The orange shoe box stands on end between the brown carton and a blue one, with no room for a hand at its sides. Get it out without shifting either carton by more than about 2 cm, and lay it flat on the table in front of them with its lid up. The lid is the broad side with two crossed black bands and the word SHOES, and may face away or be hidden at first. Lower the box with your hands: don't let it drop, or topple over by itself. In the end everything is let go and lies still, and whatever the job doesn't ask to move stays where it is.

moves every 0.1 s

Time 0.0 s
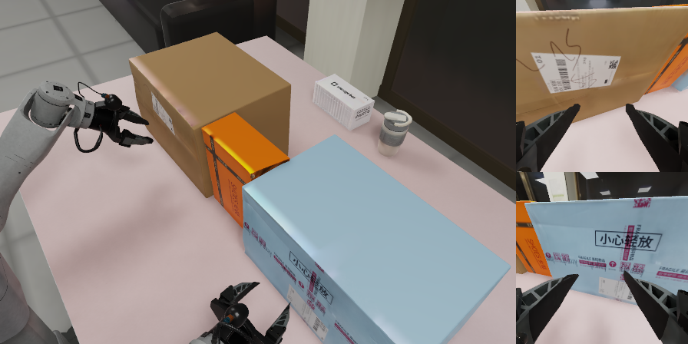C547 R510691348560526575578500438082e393684282 L423689471576558529534503406083e336685390

R497489506499500502493 L505499493505502500500
R494477512498499504494 L510497486509505499500
R492466516498498503488 L513498480510506499500
R492465516497499504490 L513498481511506500500
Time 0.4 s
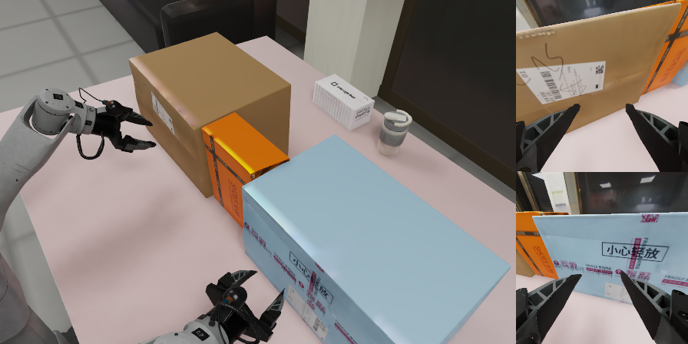C547 R508684351558532575578503438073e395684282 L426688467578554532529514405083e335685386

R493471514498499503495 L511499483509506500500
R494470515499498502490 L511498484510505499500e500501483
R493470515498499504491 L512498482512505499500e499500481
R494470514498499503495 L512499482508505499500
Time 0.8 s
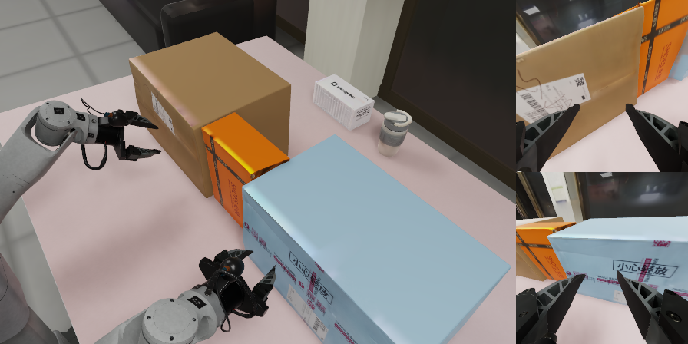C547 R504672358554539575579507439060e404684282 L432687459582547533521530407083e334685379

R494470515498499502491 L511499483509506500500
R492474515497499504491 L512497482512506500500
R495479512498499503495 L507499487506504500500
R493489508495499505500e551453428 L505500490503503500500
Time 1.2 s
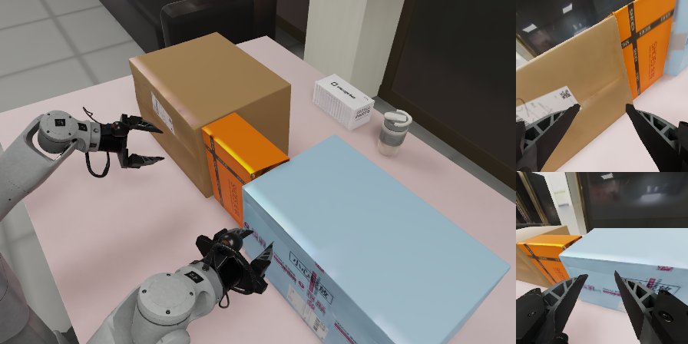C547 R503661363553539576579509440051e416678272 L436686454584543533514541410083e331685376

R489486516494499508491e559447445 L509497488508504499500
R489480522493499508491e565447465 L513497482512506499500
R491479522494498507495e558455483 L511499483509505500500
R493479526494498506490e555463501 L511499483509505500500
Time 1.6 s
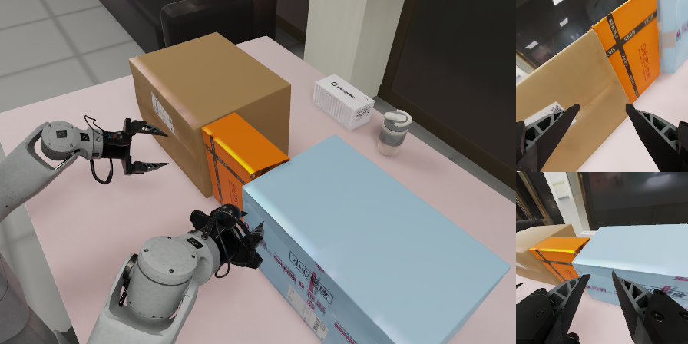C547 R499655369547547575580514441043e433664261 L440685449586539533510552415083e329685375

R496480530495499504490e548473517 L513497482512506499500
R497483526497499503495 L510498484509506500500
R499487528498499503490 L510499484509506500500
R500490534498499504491e530484528 L513497483512506499500
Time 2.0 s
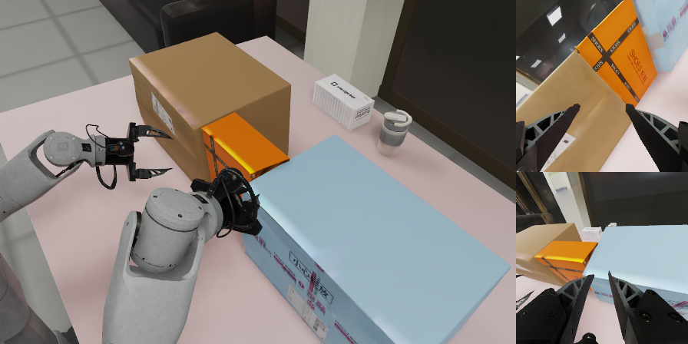C547 R498650380544554572579515440030e449658270 L445683443589532532504565424083e327684374

R499492530498498504495e527478520 L512500483509505500500
R503495528498499503490 L512501485509505501500
R504499533498499504491 L514499484512506500500
R501500530498499504495e518484524 L513499485510506500500
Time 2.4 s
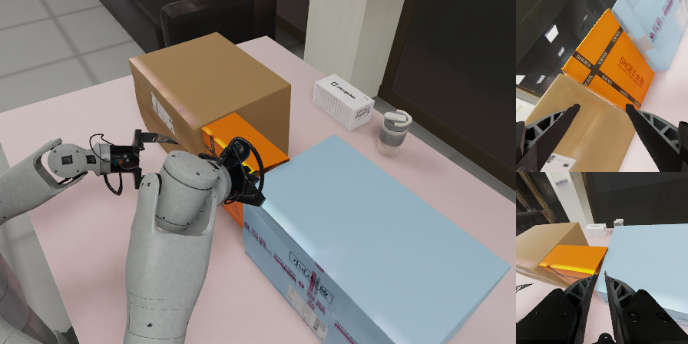C547 R498648395537560571579520442017e459652283 L451682436592527529498577436083e325684376

R502500529498499504491e518479521 L513499485509506500500
R504501532497499504492 L515497485511506499500
R502501529498499504500 L514499486510505499500
R502501530498499505491e511482525 L515499487510505500500
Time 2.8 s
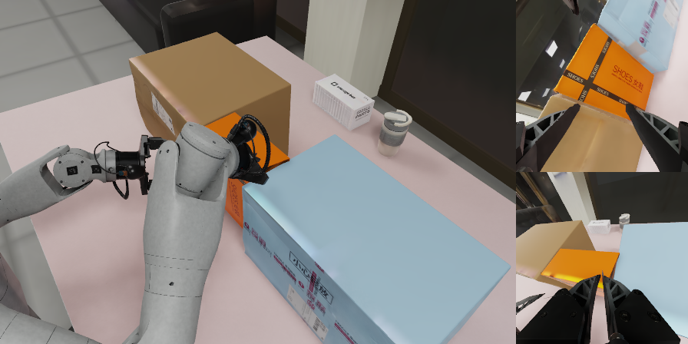C547 R499649407532564569578523442004e464646294 L456681430594522526494586449083e325684378

R503502533497499505491e512477527 L517498486511506500500
R503501528497499503500 L515498488510506499500
R502502529498499504500 L515499489510506499500
R504503533498499505500 L518499488512506500500
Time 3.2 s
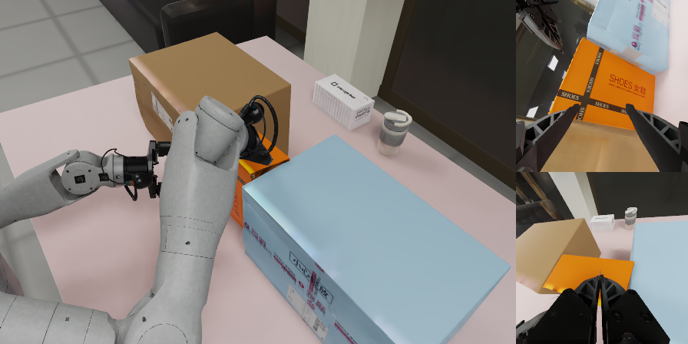C547 R500650418528568568578526442000e466640304 L462681426596518522492592461083e327684382

R503502529498499505500e506476524 L516498489510505500500
R505503527498500504500e506472521 L516497490509505499500
R509504525497500503500 L516498491510505499500
R506505523497500503500 L515499492509505500500
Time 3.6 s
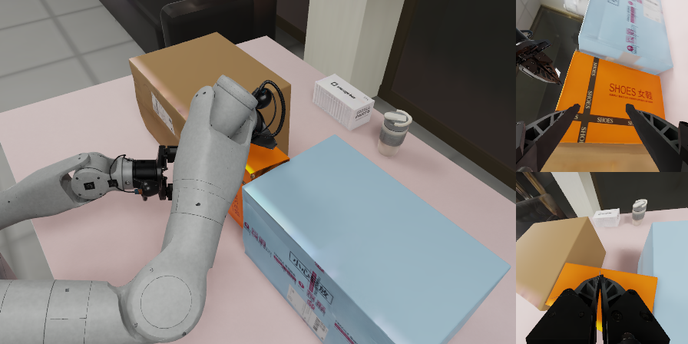C547 R501652432521572566576529443000e467631316 L469680421598514517490597478083e330685387

R505502516498500502500 L511499494506503500500
R505502513499500502500e502481509 L508499496505502500500
R506504511499500502500e502479506 L507500496504503500500
R507504507 L507499496504503500500
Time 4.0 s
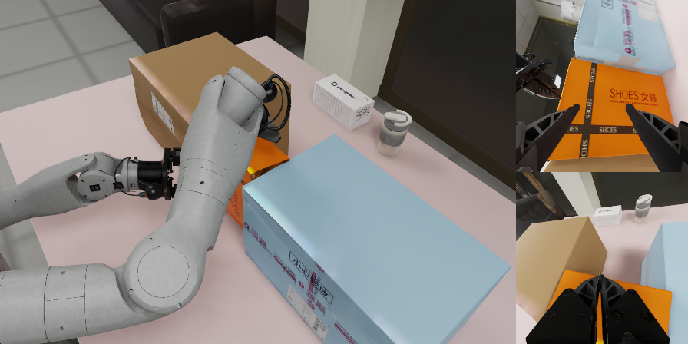C547 R503654437519574564576531442000e467626321 L473680419598513514489598485083e333685389

R505503507499500501500 L506499497504502500500
R502502507 L505499497503501500500
R503501505e501485504 L504500498502501500500
R502502505500500501500e501483503 L504500498502501500500
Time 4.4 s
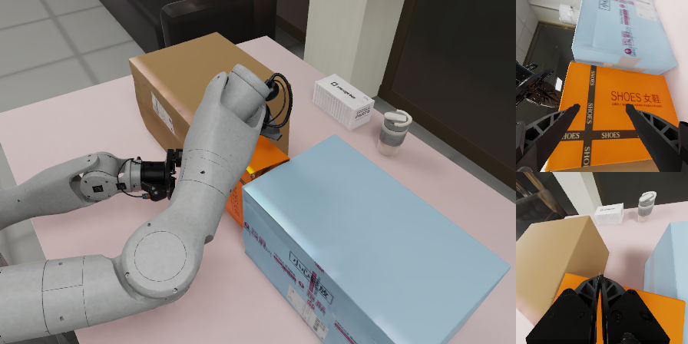C547 R503655440517575564576532443000e467623324 L475679419598512513489599489083e334685390

R506502503 L503500498503501500500
R505502504499500501500 L503500498
R501501504 L502501499
R502499501e500494501
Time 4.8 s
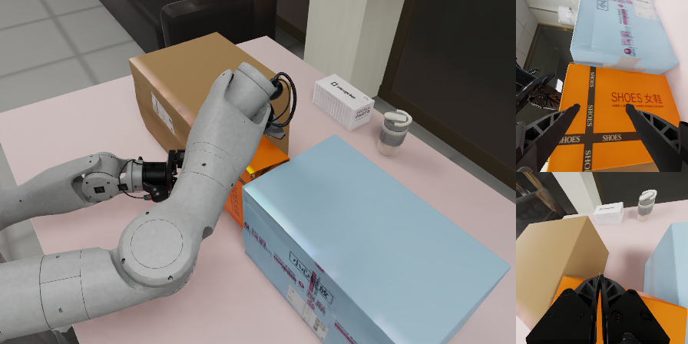C547 R504655441516575564575533443000e466620326 L475679418598512512489599491083e335685391

Re501495499
hold
hold
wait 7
R503509505 L504500501
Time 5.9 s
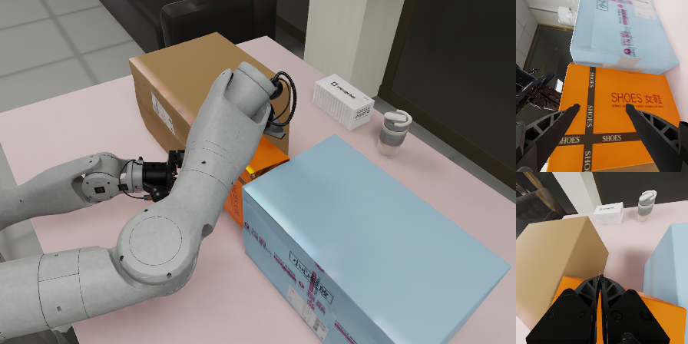C547 R505655442516575564575533443000e466619326 L476679418599512512489599491083e335685391

R505516510 L507500502
R504519510 L507498502
R502513505 L504498501
R501511501e500496501 L504500501
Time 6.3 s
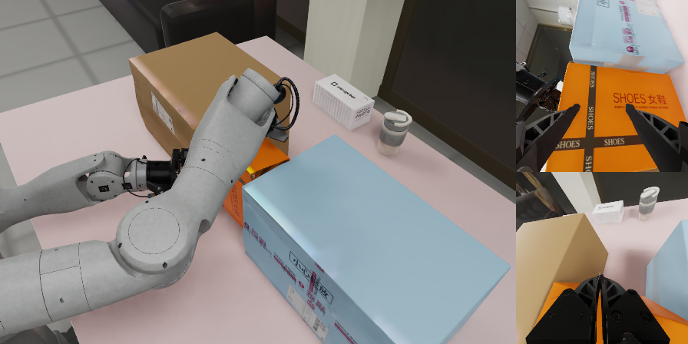C547 R506661445516575564575533443000e465620330 L478679419599512512489599491083e337685392

R499512500e501495498 L504501501
R501511498 L504500501
R500508499 L503499501
R498507500 L503499501
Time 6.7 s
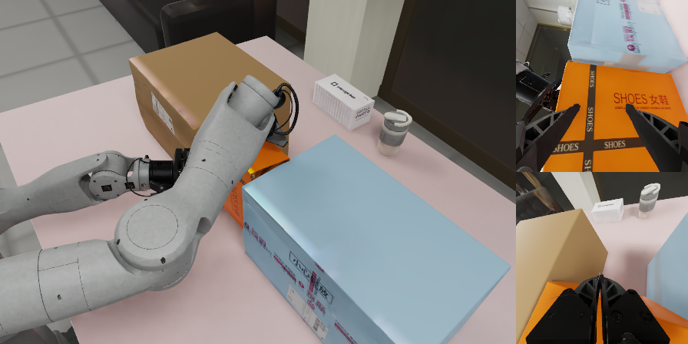C547 R506664445516575564575533443000e465619329 L479679420599512512489599491083e338685392

R499507500 L502500500
R497505499 L502500500
R495504497e503495494 L503500500
R494504497e503494493 L503500501
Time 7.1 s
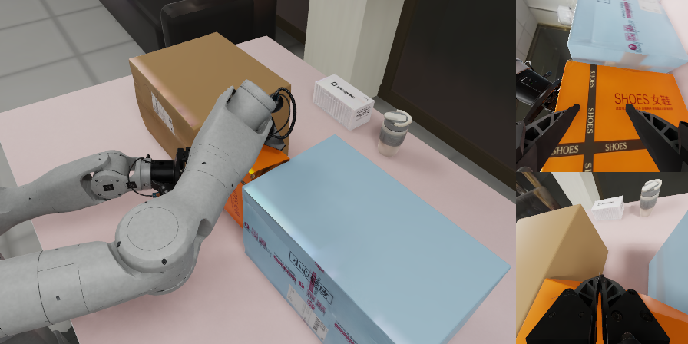C547 R505666444516575564575533443000e466619328 L480679420599512512489599491083e339685392

R498502497 L502500500
R499502499
hold
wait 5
R498501498 L501499501
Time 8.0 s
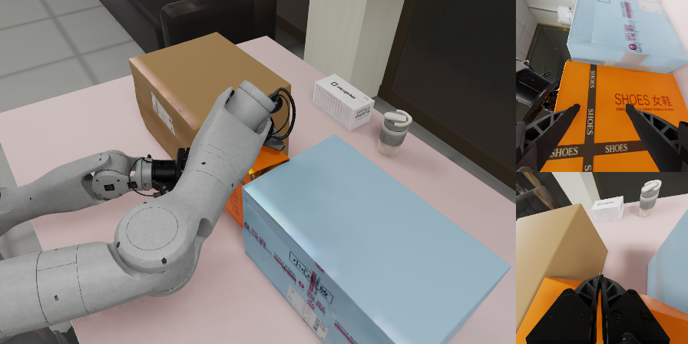C547 R505666444516575564575532443000e466618327 L481679420599512512489599491083e340685393

R498501498
R498501500
R498501500
R493504496 L505497505
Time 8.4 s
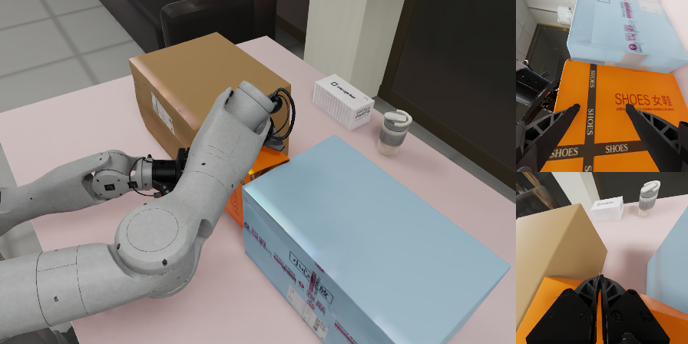C547 R505666443517575564575532442000e466618326 L481679419599512512489599491083e340685393

R492505495 L506497506
R490506497 L504497506
R489507500 L501498506
R490506501 L499497505
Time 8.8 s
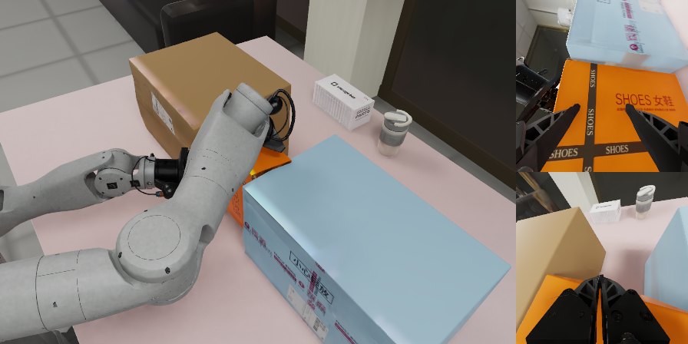C547 R506665442519574564575532441000e467618324 L482679420599512511488599491082e342685393

R490505500 L499495505
R488503499 L497494503
R487502497 L496493502
R485502496 L494492500
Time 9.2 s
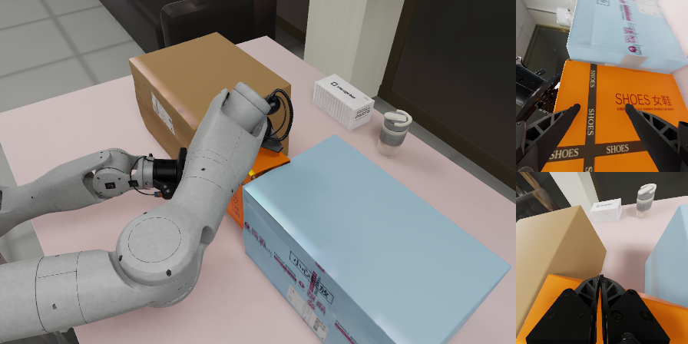C547 R504665441518575564575532442000e468618323 L481679419598514511487599491082e341685393

R485503495 L493492500
R486503496 L494492501
R487504497 L495492502
R487504497e502496494 L495492502
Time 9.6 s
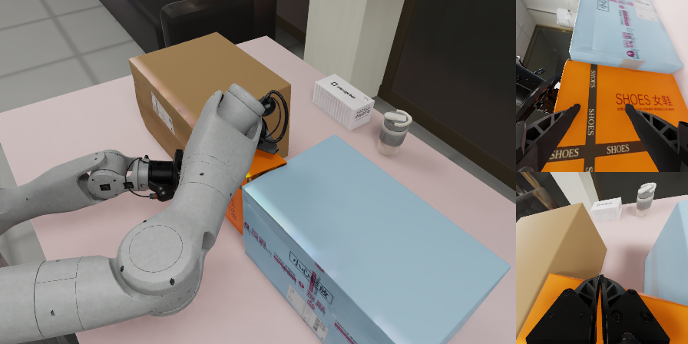C547 R501664439518575564575532441000e469618320 L479678417598514510487599490081e338685392

R487504496e502495494 L495493502
R487505496 L495493501
R487505497 L496492502
R490505498 L497492504
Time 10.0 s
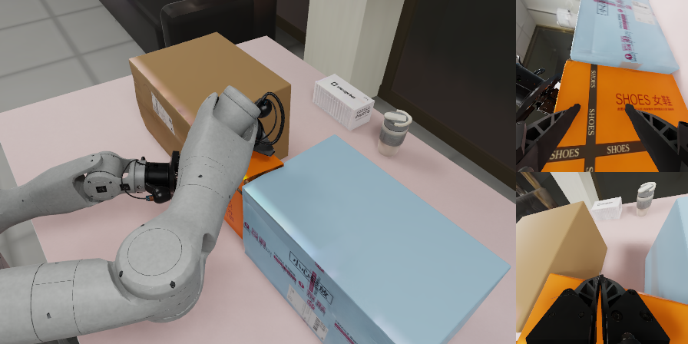C547 R500664437518574564575532442000e469617318 L478678416598514510487599490081e337685391

R491505499 L499492505
R492505500 L500492506
R492505500 L500492506
R492505500 L500492506
R492505500 L500492506
R492505500 L500492506
R492505500 L500492506
R492505500 L500492506
R492505500 L500492506
R492505500 L500492506
R492505500 L500492506
R484505495 L493492501
R477505489 L486493496
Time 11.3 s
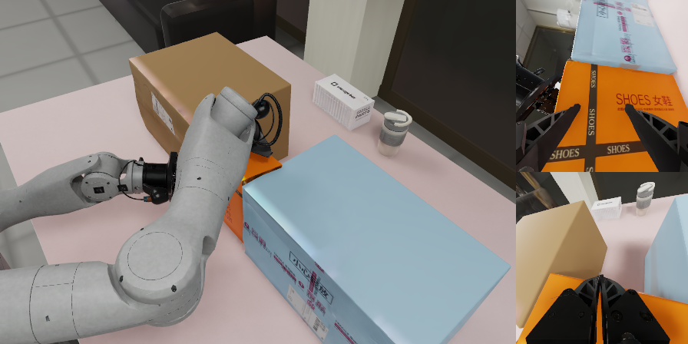C547 R498664436519574564574532441000e470617316 L476678414598514510487599491081e335685390

R468506484 L477494490
R464507481 L472494486
R472507487 L480495491
R471508486498498501500 L481496489
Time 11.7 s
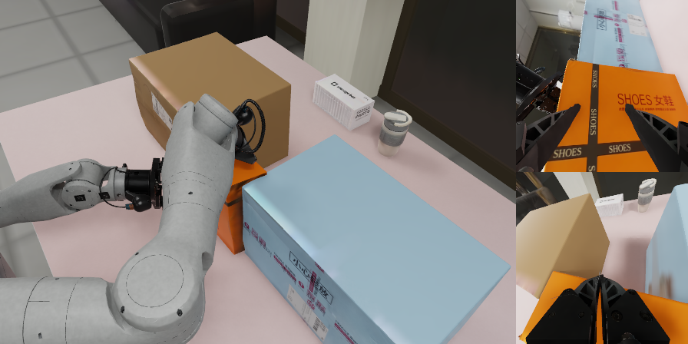C547 R489663430519574564575532442000e471618308 L467678409598513511488599491081e325684387

R467508481 L477496486
R467509482499498502500e500511484 L478497486
R471509485499497502500e500512487 L482497490
R474510487498498502500 L484497492
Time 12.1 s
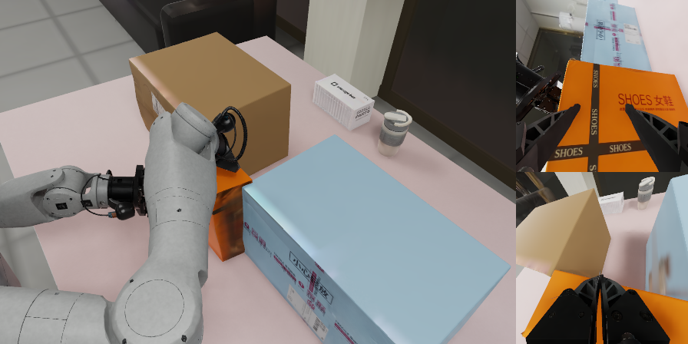C547 R481663424519573565575532442000e471620302 L460677404599513511488599491082e317682384

R477510488498498502500 L487497493
R479511490498498503500 L490497495
R483512492498498503500 L493496498
R484512493497498502500 L495496499
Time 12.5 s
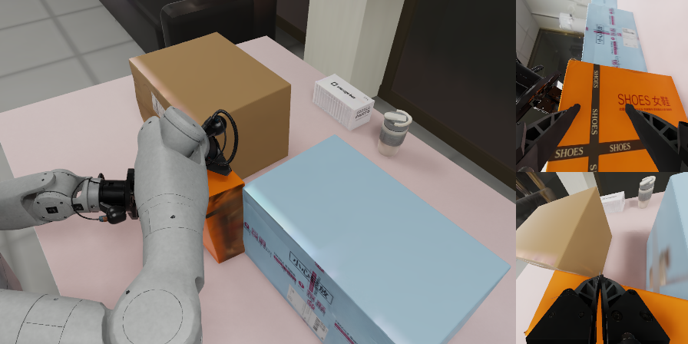C547 R477662421519573565575532442000e471620299 L456677401598513511488599491082e313680382

R484512492497498502500 L496496499
R484512492497498503500 L496496499
R485513493497498503500 L495495500
R485513494497498502500 L495495500
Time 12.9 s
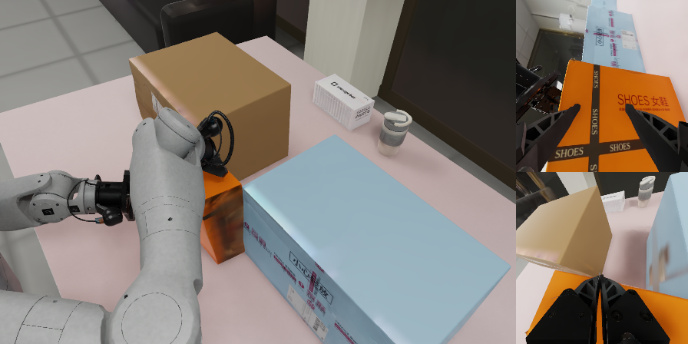C547 R475662420519573565575532442000e471620298 L454677399598513511488599490082e311679382

R485513493497498502500 L496495500
R486513494497498503500 L498495501
R488513495497499503500 L499495502
R489513496497499503500 L500495503
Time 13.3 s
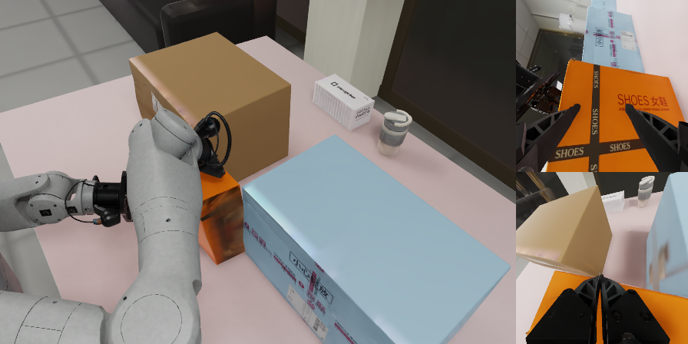C547 R474662419520573565575532442000e471620298 L453677399598513511488599491082e310679381

R490513496497498502500 L500494504
R490513497497498502500 L501494504
R490513497497498502500 L501494504
R490513497497498502500 L500494504
R490513496497498502500 L500494504
R490513496497498502500 L500494504
R490513497497498502500 L500494504
R490513497497498502500 L500494504
R490513496497498502500 L500494504
R490512496497498502500 L500494504
R494512500497498502500 L500494504
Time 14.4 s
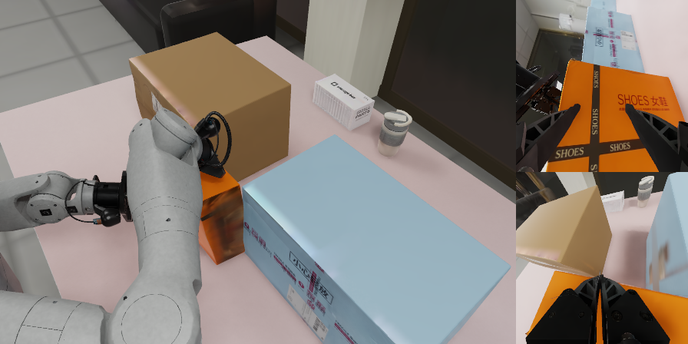C547 R474662419520573565574532441000e471620298 L453677399598514511487599491082e310679381

R499512503497498502500 L500494504
R504512506498498502500 L496496506501500498500
R508511508498498502500 L492500507502501497500
R511506507 L485508510503501498500
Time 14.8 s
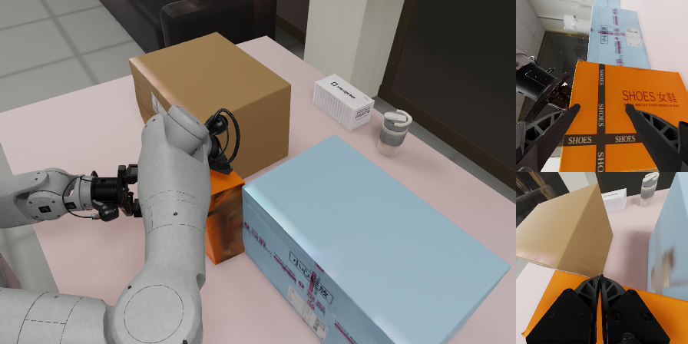C547 R477663423517574565576532443000e471620300 L451674402599508512493600493082e308677383

R513500505 L481512514503501498500
R514487497505502502500 L481514516503502498500
R513473491512504504500 L482515518503501499500
R513476479514504505500 L483515518502501499500
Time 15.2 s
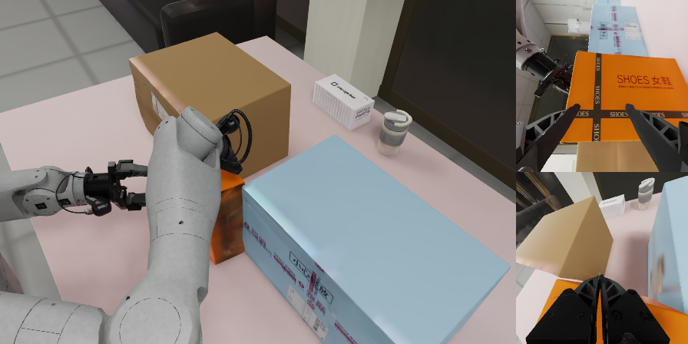C547 R482658420515569571572541444000e471621295 L444677410599502511498600498082e301673386

R510485471514503505500 L485514516502501498500
R508493475510503503500e492513463 L489512512
R506496475511503503500e488513463 L490512511502501500500
R505496471514503504500 L489510513502502498500
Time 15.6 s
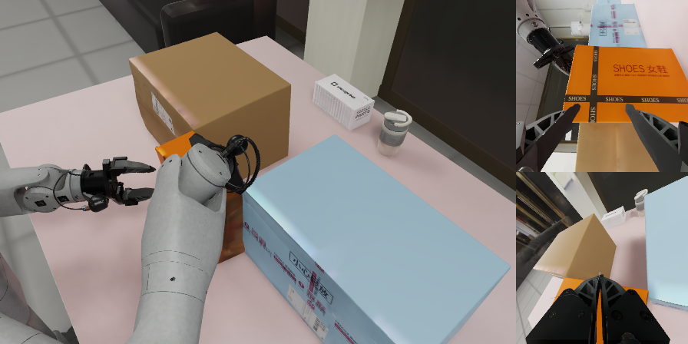C547 R486654409515555582567555450000e467624277 L440679416599497510502600501082e298671388

R507500473509503503500 L490512512
R504499474510502504500 L490511512502501499500
R506497469514503504500 L489511514503501498500
R508501472509504503500 L490512513
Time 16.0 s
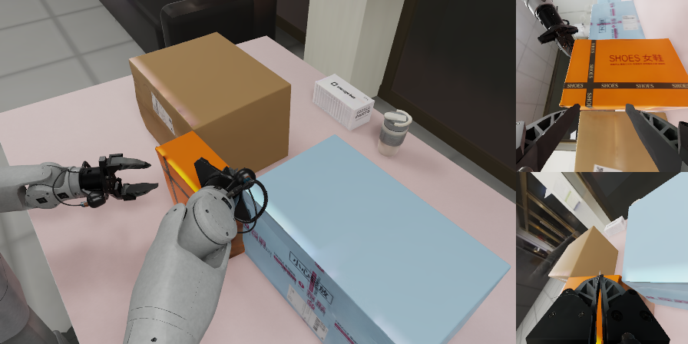C547 R489654398516542589562566458000e459624261 L436682422599494509506600504082e297669391

R504506474509503504500 L492511513502501499500
R504507471514503504500 L492512516502501498500
R505512474509503503500 L494512514
R499522483508502504500 L499511513502501499500
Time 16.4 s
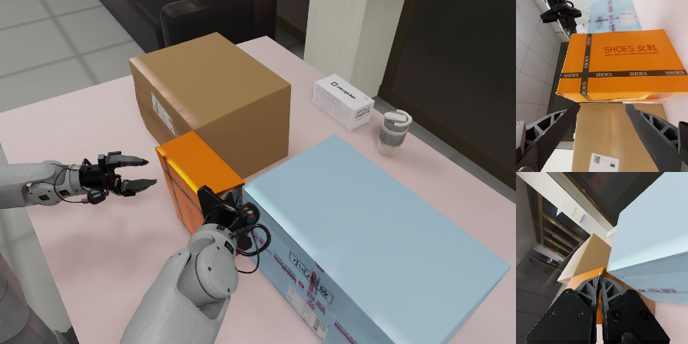C547 R490656388517527595557576468000e453623252 L433685427599490508509599507082e298669393

R497527487513503504500 L503511516502501497500
R498530488509503505500 L504512514502501499500
R496531493508503505500 L509510509502501499500
R496531496512504504500 L514510509502501498500
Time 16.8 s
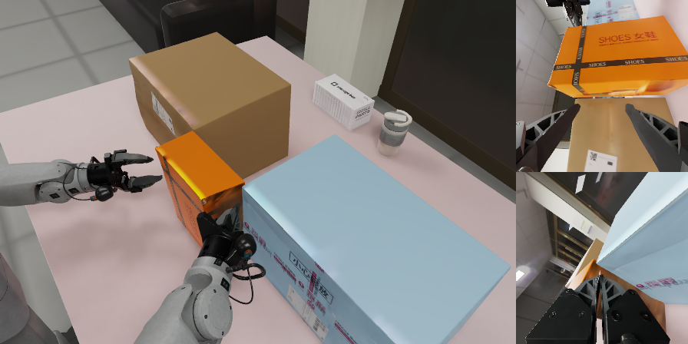C547 R490666384521512597551583479000e452626252 L436688433599486507513599510082e303672397

R494532497509502504500 L513508507502501498500
R495531498509502504500 L515507506502501498500
R496532500513503504500e500533513 L518509505502501498500
R495532499509503505500e498531511 L516507504501501498500
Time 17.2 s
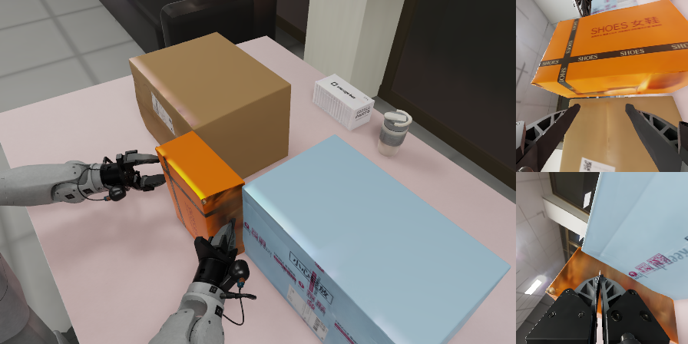C547 R487679384523497597546589492000e453636257 L442690436598482506517598514082e310676399

R498528501508503504500 L515506502501501498500
R499521505510503503500 L515506501502501498500
R498523505508503503500 L514506501
R498519503506502503500 L511505501501501499500
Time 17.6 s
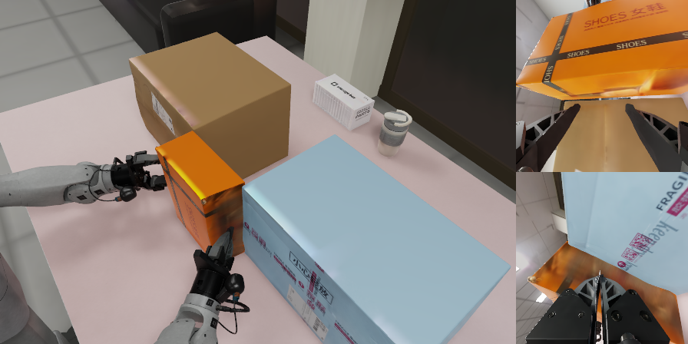C547 R486688386527486595541591502000e452647263 L448691437598479504520597516082e316678401

R499515503505502502500 L508504499
R500511503504502501500 L507504499
R500509503504501501500 L505504498500500500500
R501506503503501501500 L504505498
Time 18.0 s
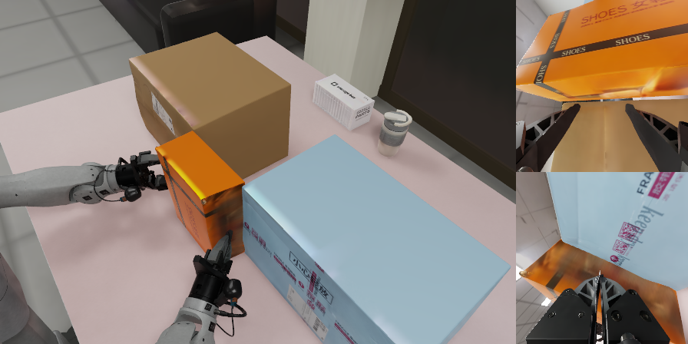C547 R485692387528481594539592506000e451653267 L450691438597478504521596517082e319679402

R501506503502501501500 L504505498
R501504502503501501500 L503504498500501500500
R501505502503501501500 L503504498
R500505502503501501500 L503505498
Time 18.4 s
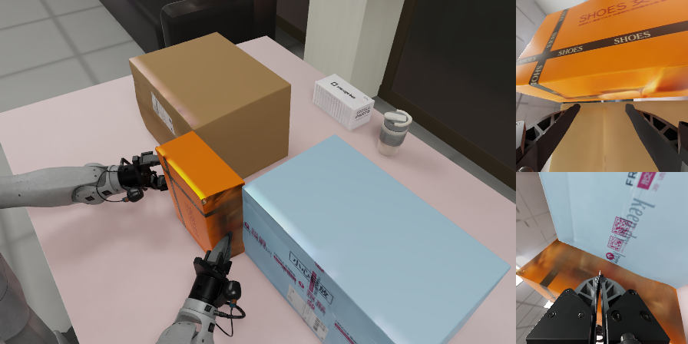C547 R485695388529478593538592510000e450656269 L451692438597477504522596517082e321679402

R501502501 L502504498
L501504498
R502499500 L500504498
L500505497
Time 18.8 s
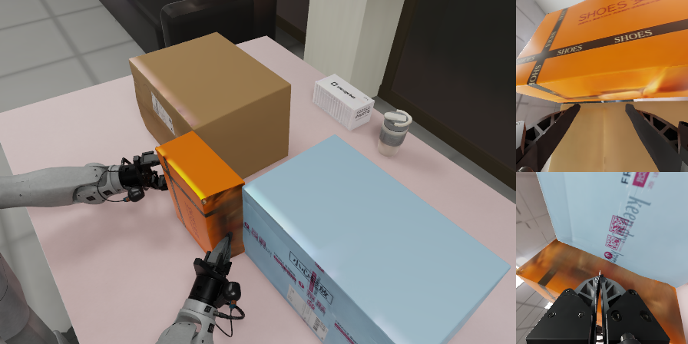C547 R485695388530478593538592510000e449657270 L452692438597477504522596517082e321679402

L500505497
L500503498
L500502499
L500502500
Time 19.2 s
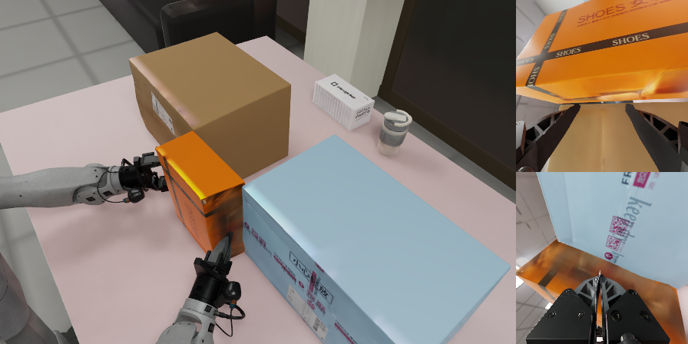C547 R485695388530477593538592510000e449657270 L452692437597477503522596516082e321679402

hold
hold
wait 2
R499498503 L501500498
R498495507 L503500494
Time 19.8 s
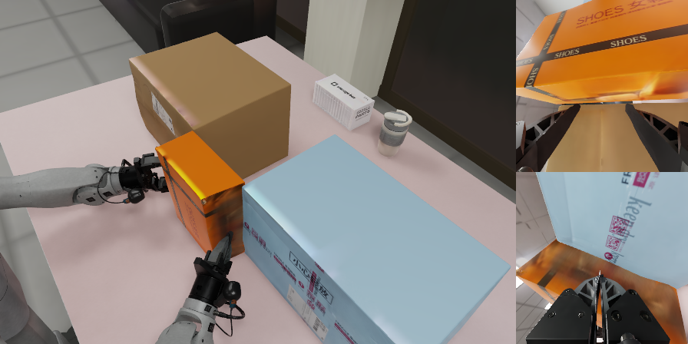C547 R485695388530477593538592510000e449657270 L452693437597478503522596516082e321679402

R496494510 L506499492
R495494511 L507498491
R493497510 L505498491
R493498508 L504498491
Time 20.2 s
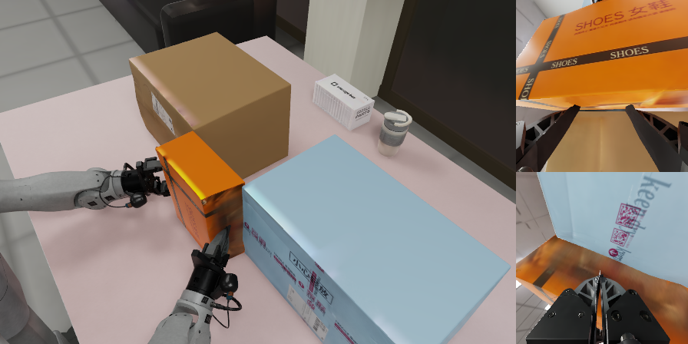C547 R483693392531477592538592510000e450658272 L454693434597478504521596516082e322680400

R492500506 L503498491
R490500508 L504499488
R487499509 L504499487
R485499509 L504499485
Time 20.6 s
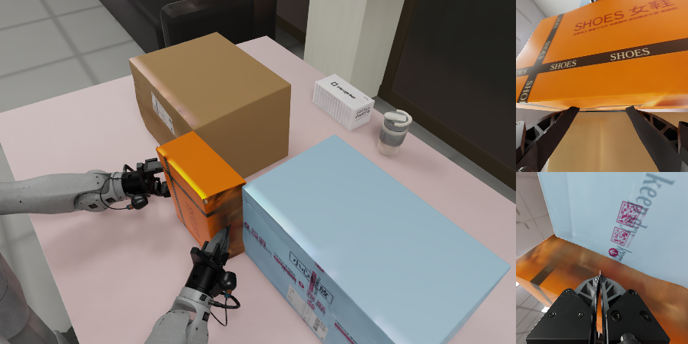C547 R483693393533478592539592509000e450658272 L455693433597478506521596517082e322681399

R484498508 L503498484
R482497509500497500500 L503497483501503499500
R480493508500496500500 L503493481501503499500
R479489507501495501500 L503490480500504500500
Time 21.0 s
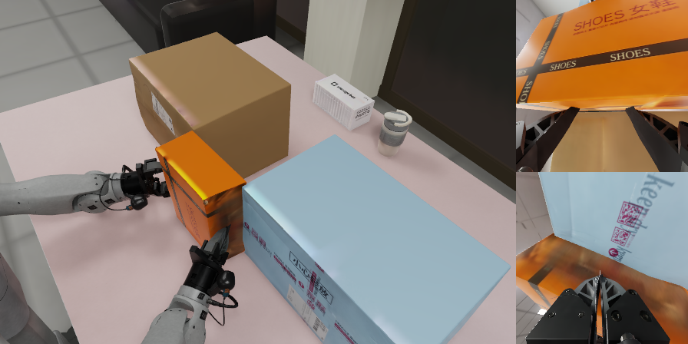C547 R483693393535479591539592506000e450657271 L454692433597478507520596518082e321680398

R476486506502495500500 L500487478500504500500
R473483506503495500500 L497486478500504499500
R472487506502495500500 L497491478499505499500
R473490506502494501500 L498495478499505499500
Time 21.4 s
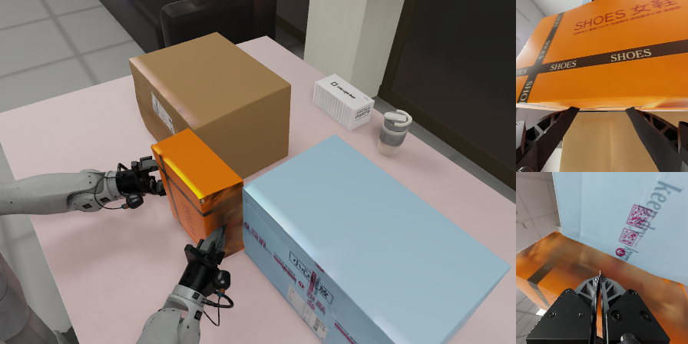C547 R482691392536479591539592505000e450656269 L452689431597478508520596518082e318680397

R474491506502494501500 L498495478500505499500
R474491506503494500500 L498494478500505499500
R475491507503494500500e496503498 L499495479500505500500
R477492507502494500500 L502496480499505500500
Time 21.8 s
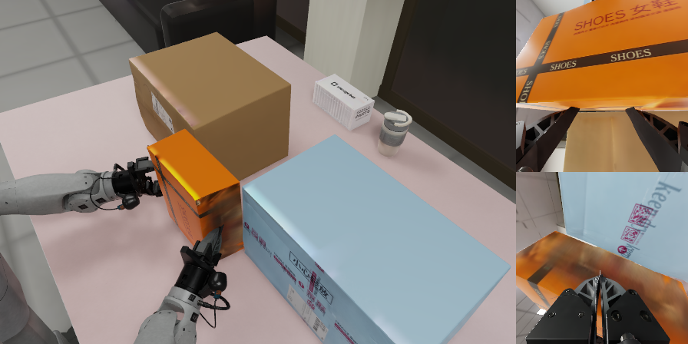C547 R480690391535480591539592505000e449655268 L450688430597478508520596519082e316679397

R479492508502494501500 L503496481499505499500
R480491509503494501500 L504496482500505499500
R480492510503495500500 L504496482500505499500
R480492509503495500500 L504497482500505499500
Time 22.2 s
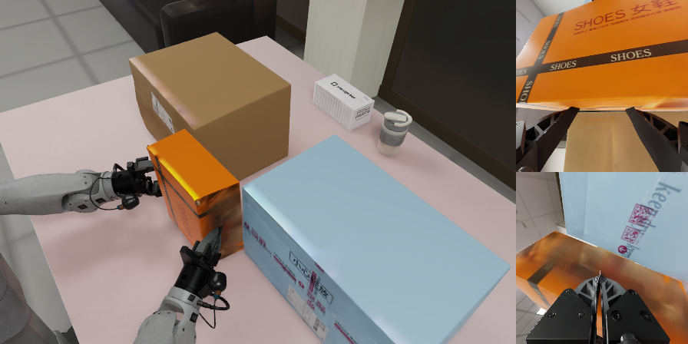C547 R479690390535480591539592505000e449655267 L450688430597478508520596518082e316679397

R480492509503495501500 L504497482500505499500
R480492510503494501500 L504497482499505499500
R480492510503494500500 L504497482499505499500
R480492509503494500500 L504497481499505499500
R480493509502495501500 L504497481499505499500
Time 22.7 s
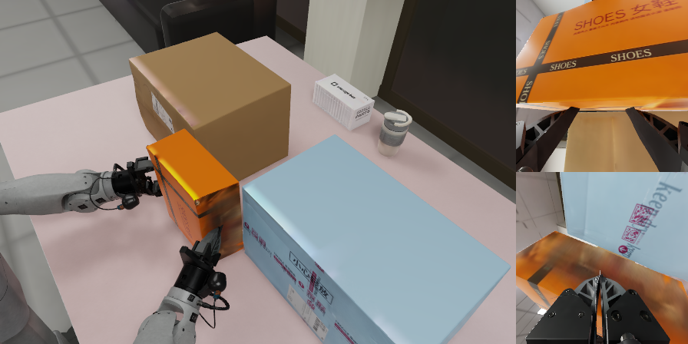C547 R479690390535480591539592506000e449655267 L450688430597478508520596519082e316679397

R480493510502495501500 L504497482500505499500
R480493509503494500500 L504497481500505499500
R480493509503494500500 L504497481499505499500
R481493509502495501500 L504497481499505500500
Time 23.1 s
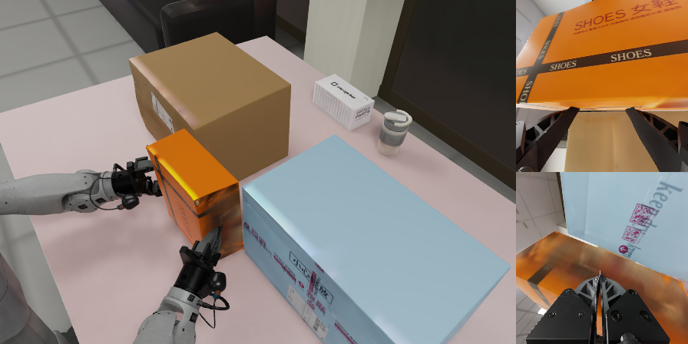C547 R479690390535479591539592506000e449655267 L450688430597478507521596519082e316679397

R481493510502495501500 L504498481499505500500
R480492509503495500500 L504497481500505499500
R480492509503494500500 L504496481500505499500
R480492510503494500500 L504497481500505499500
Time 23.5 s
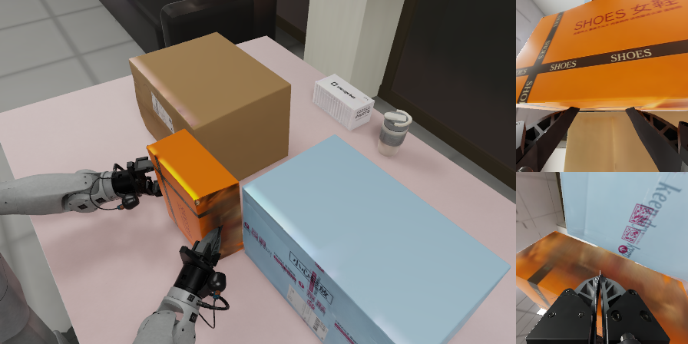C547 R479690390535480591539592505000e449655267 L450688430597478508520596518082e315679396

R480493510502495501500 L504497481500505499500
R473490504500495503500 L496495476497505502500
R465486498499494506500 L488492471495505505500
R463483497496494511500 L486489469492505509500
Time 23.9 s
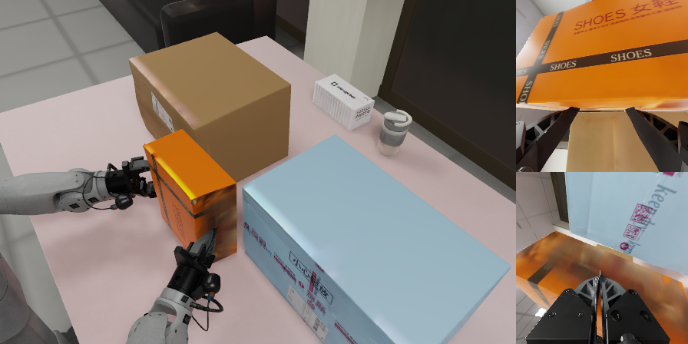C547 R476689388537487592533594501000e449651263 L447687427598485509514598514082e310677395

R465482499493495514500 L488488471489505511500
R464480499493495515500 L486488470488505512500
R462482498493495515500 L484489468488505512500
R463485498492494516500 L484491467487505512500
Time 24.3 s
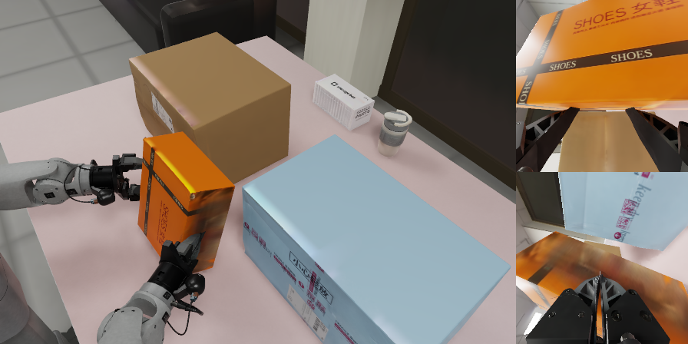C547 R469687383538510592512598484000e449640254 L440687423599508511493600496082e300671392

R464486498492494516500 L485492468487505512500
R467486500493495515500 L488492470487505511500
R469488502493495516500 L490493472487505511500
R471490504493495516500 L493495474487505511500
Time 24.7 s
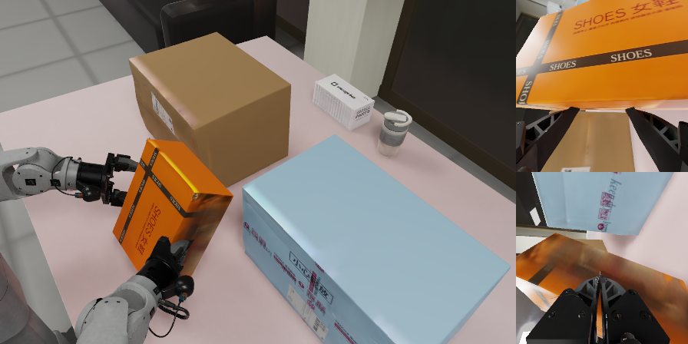C547 R463688378533534588489594468000e448631249 L434689418595531507472593478082e295668391

R473491505494495515500 L495496476487505511500
R475494507494495515500 L497497478487505511500
R476495508493495515500 L498498479487504511500
R478497509493495515500 L500500480487504510500
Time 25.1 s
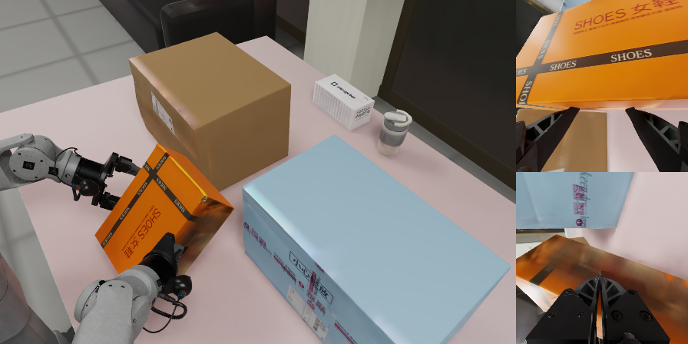C547 R460692376524555580469583453000e449628249 L430694415586551500453579462082e297668395

R480499510494495516500 L502502481487505510500
R481503512494495516500 L504505482486504511500
R483505512493495515500e505520512 L505507483486504511500
R485508513493495516500e505526515 L507509484486504510500
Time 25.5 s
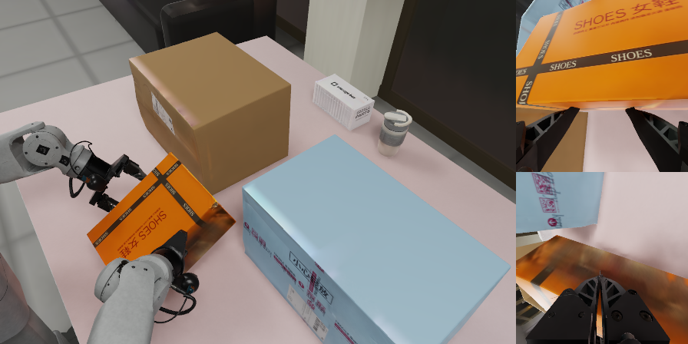C547 R459698376511571570453566441000e451632253 L429700415574567490439560448082e305672402

R485510513493496517500 L508511484486504511500
R486514513492496517500 L509514484486504511500
R488514514493496516500 L510514486486504510500
R486505513498496511500 L509505485490504505500
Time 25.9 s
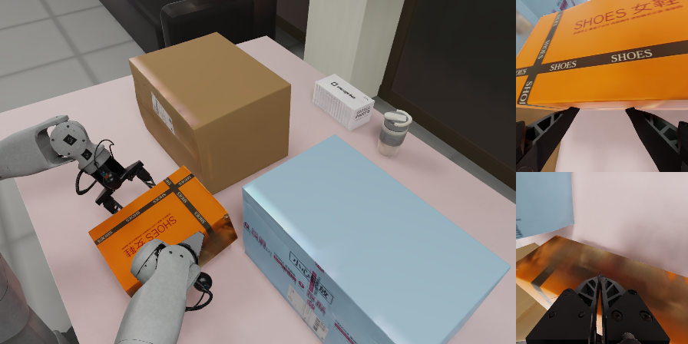C547 R460706377496581559441545433000e453642261 L430709415560577479430539441082e315674409

R484504512500497509500 L508503484492503503500
R482508510498496509500e495525514 L505507481491503504500e510498511
R482508510498496509500e494525515 L505507481491503503500e509497513
R482503510501497507500 L505501483494504501500
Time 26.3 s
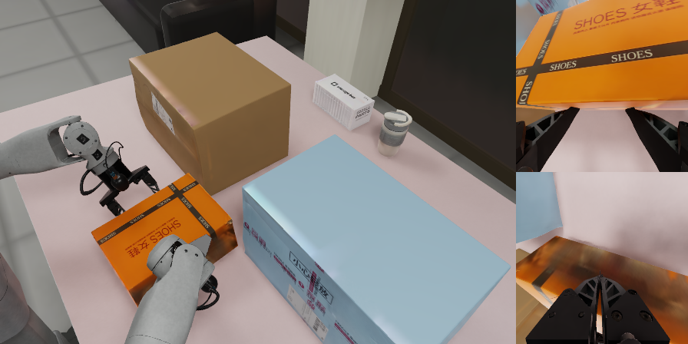C547 R460711377490584554437536431000e452649264 L429714415554580474427529438082e318673413

R482501509502496505500 L505499483494503500500
R482501509501496505500 L505499483494503500500
R482502509501496505500e490521509 L505500483494503500500e503497506
R483501509502496505500e487524509 L506499483495503499500e503497507
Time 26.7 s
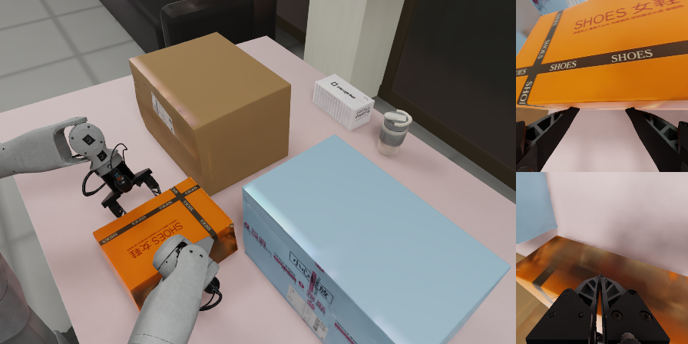C547 R461714377487585552436533430000e450653267 L429718415551581471426525437082e319673415

R481499510503497505500 L505496483496503498500
R482498509503497503500 L505496483496503498500
R482499509503496503500 L505497483496503497500
R483500509503496503500e487519507 L505497483496503497500
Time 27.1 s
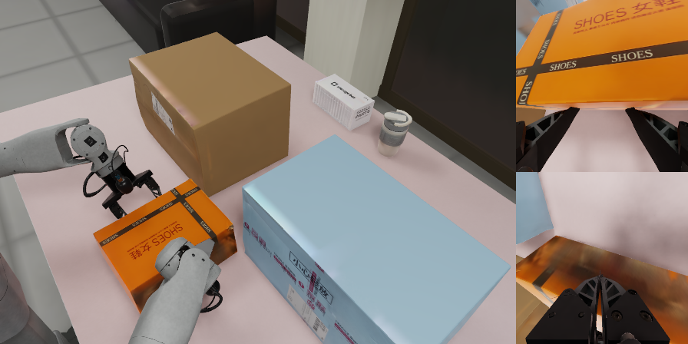C547 R460716377486584552436532430000e448657267 L429719415551581471426524437082e319672416

R483498509502496502500e487518507 L505496483496503497500e500499502
R483496509503497503500 L506494483496503497500e501499503
R483495509503497503500 L506492483497503498500
R483495509503497503500 L506491483497503498500
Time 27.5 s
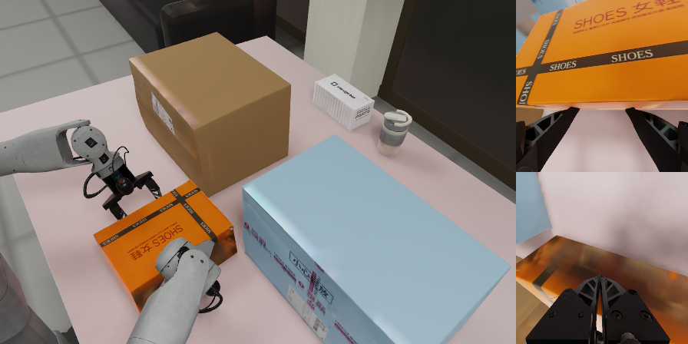C547 R460716377486585551436532430000e445660268 L429720415551581471426523437082e319671417

R483495509503497503500 L506491483497503497500
R482495509503496503500 L505491483497503497500
R482495509503496503500 L505491483497503497500
R483495509503497503500 L506491483497503497500
R483495509503497503500 L506491484496503497500
R482495509503496503500 L506491484496503497500
R482495509503496503500 L506491483497503497500
R483495509503497503500 L506491483497503497500
R481497508503497503500 L504492482497503497500
R479499507503497503500 L502493481497503497500
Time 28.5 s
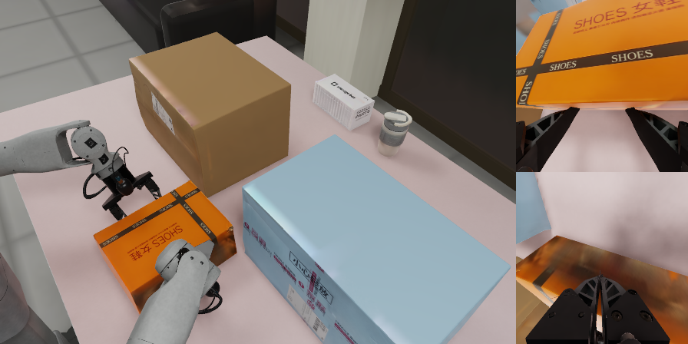C547 R460717377486584552436532430000e444661268 L429721415550581471426523437082e318671416

R480501506503496503500 L502494481496504497500
R481501506503496502500e487514503 L503494482496504497500
R484500502502496502500e485515502 L502494486496503497500
R487499500502497503500 L499496490497503497500
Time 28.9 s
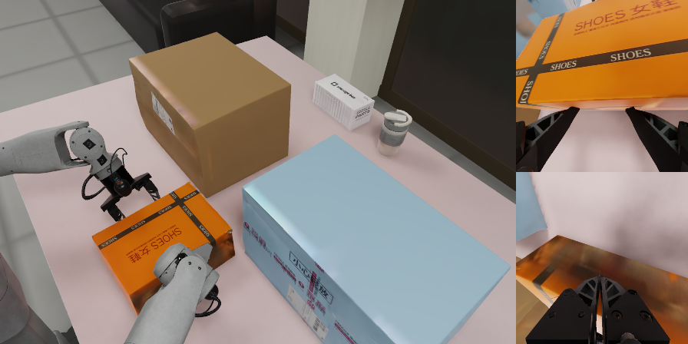C547 R459718376485584552436532430000e441663268 L428721414551581470426523437082e318671416

R492499495502497503500 L496497497497503497500
R497499490502498502500 L492498504497502498500
R506495484501499501525e491501491 L488493512
R512490478500500500525e490500490 L484489519
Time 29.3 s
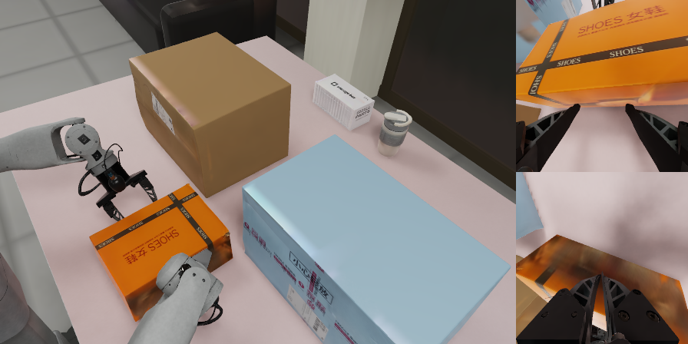C547 R459717371481582554438532429014e439662264 L424719416552578466425523438082e314669417

R513475476500501500540 L480475521
R510463474499500500538 L478463519
R509454479500500498540 L482454515e482474518
R504450484500500499531e500492492 L485450509e484471520
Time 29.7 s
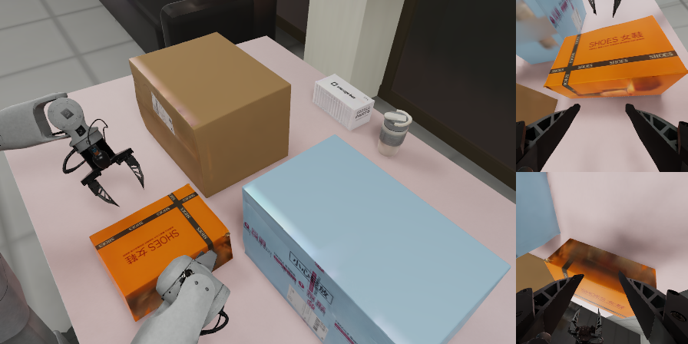C547 R463701362481583553437531429070e439657257 L417703423552578465425523438082e308662421

R501470492500499499517e498501499 L491470505
R501490500501500499505 L497492503
hold
hold
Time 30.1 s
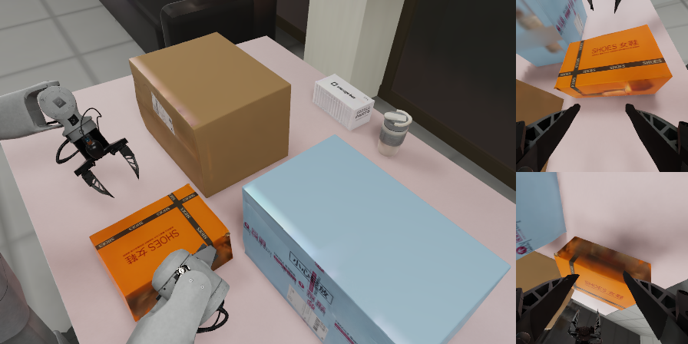C547 R463696361482582553437532429081e439657257 L415698424552578466425524438082e306658424

hold
hold
hold
hold
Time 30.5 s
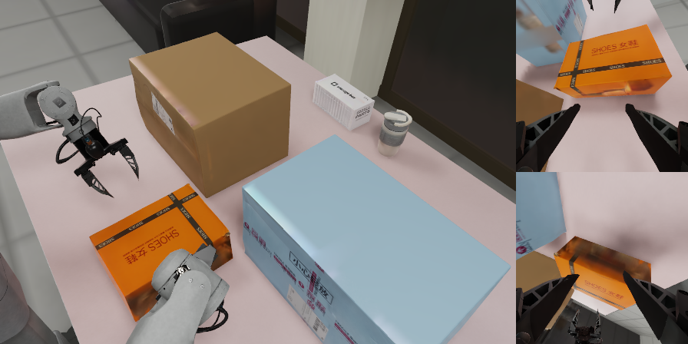C547 R463696361482583553437532429081e439657257 L415698424552578466425524438082e306658424

hold
hold
hold
hold
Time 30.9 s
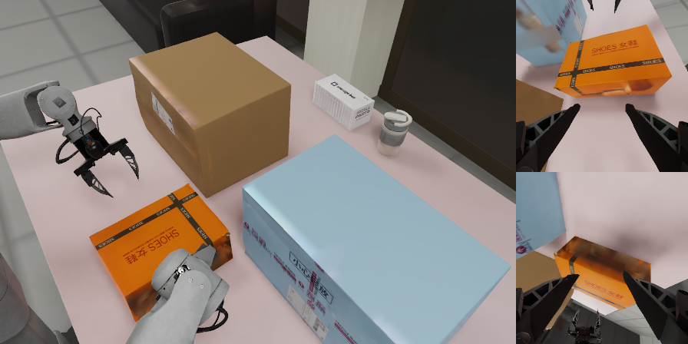C547 R463696361482583553437532429081e439657257 L415698424552578466425524438082e306658424

hold
hold
hold
hold
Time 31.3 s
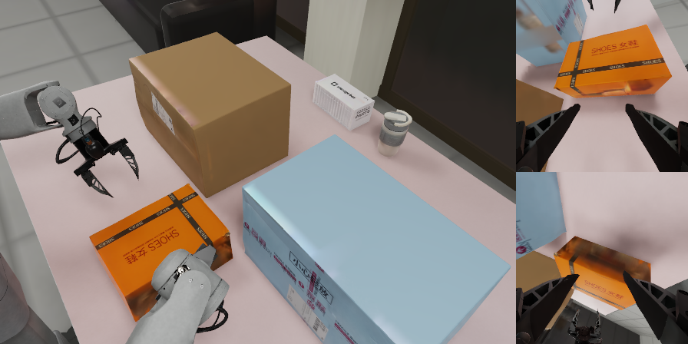C547 R463696361482583553437532429081e439657257 L415698424552578466425524438082e306658424

done
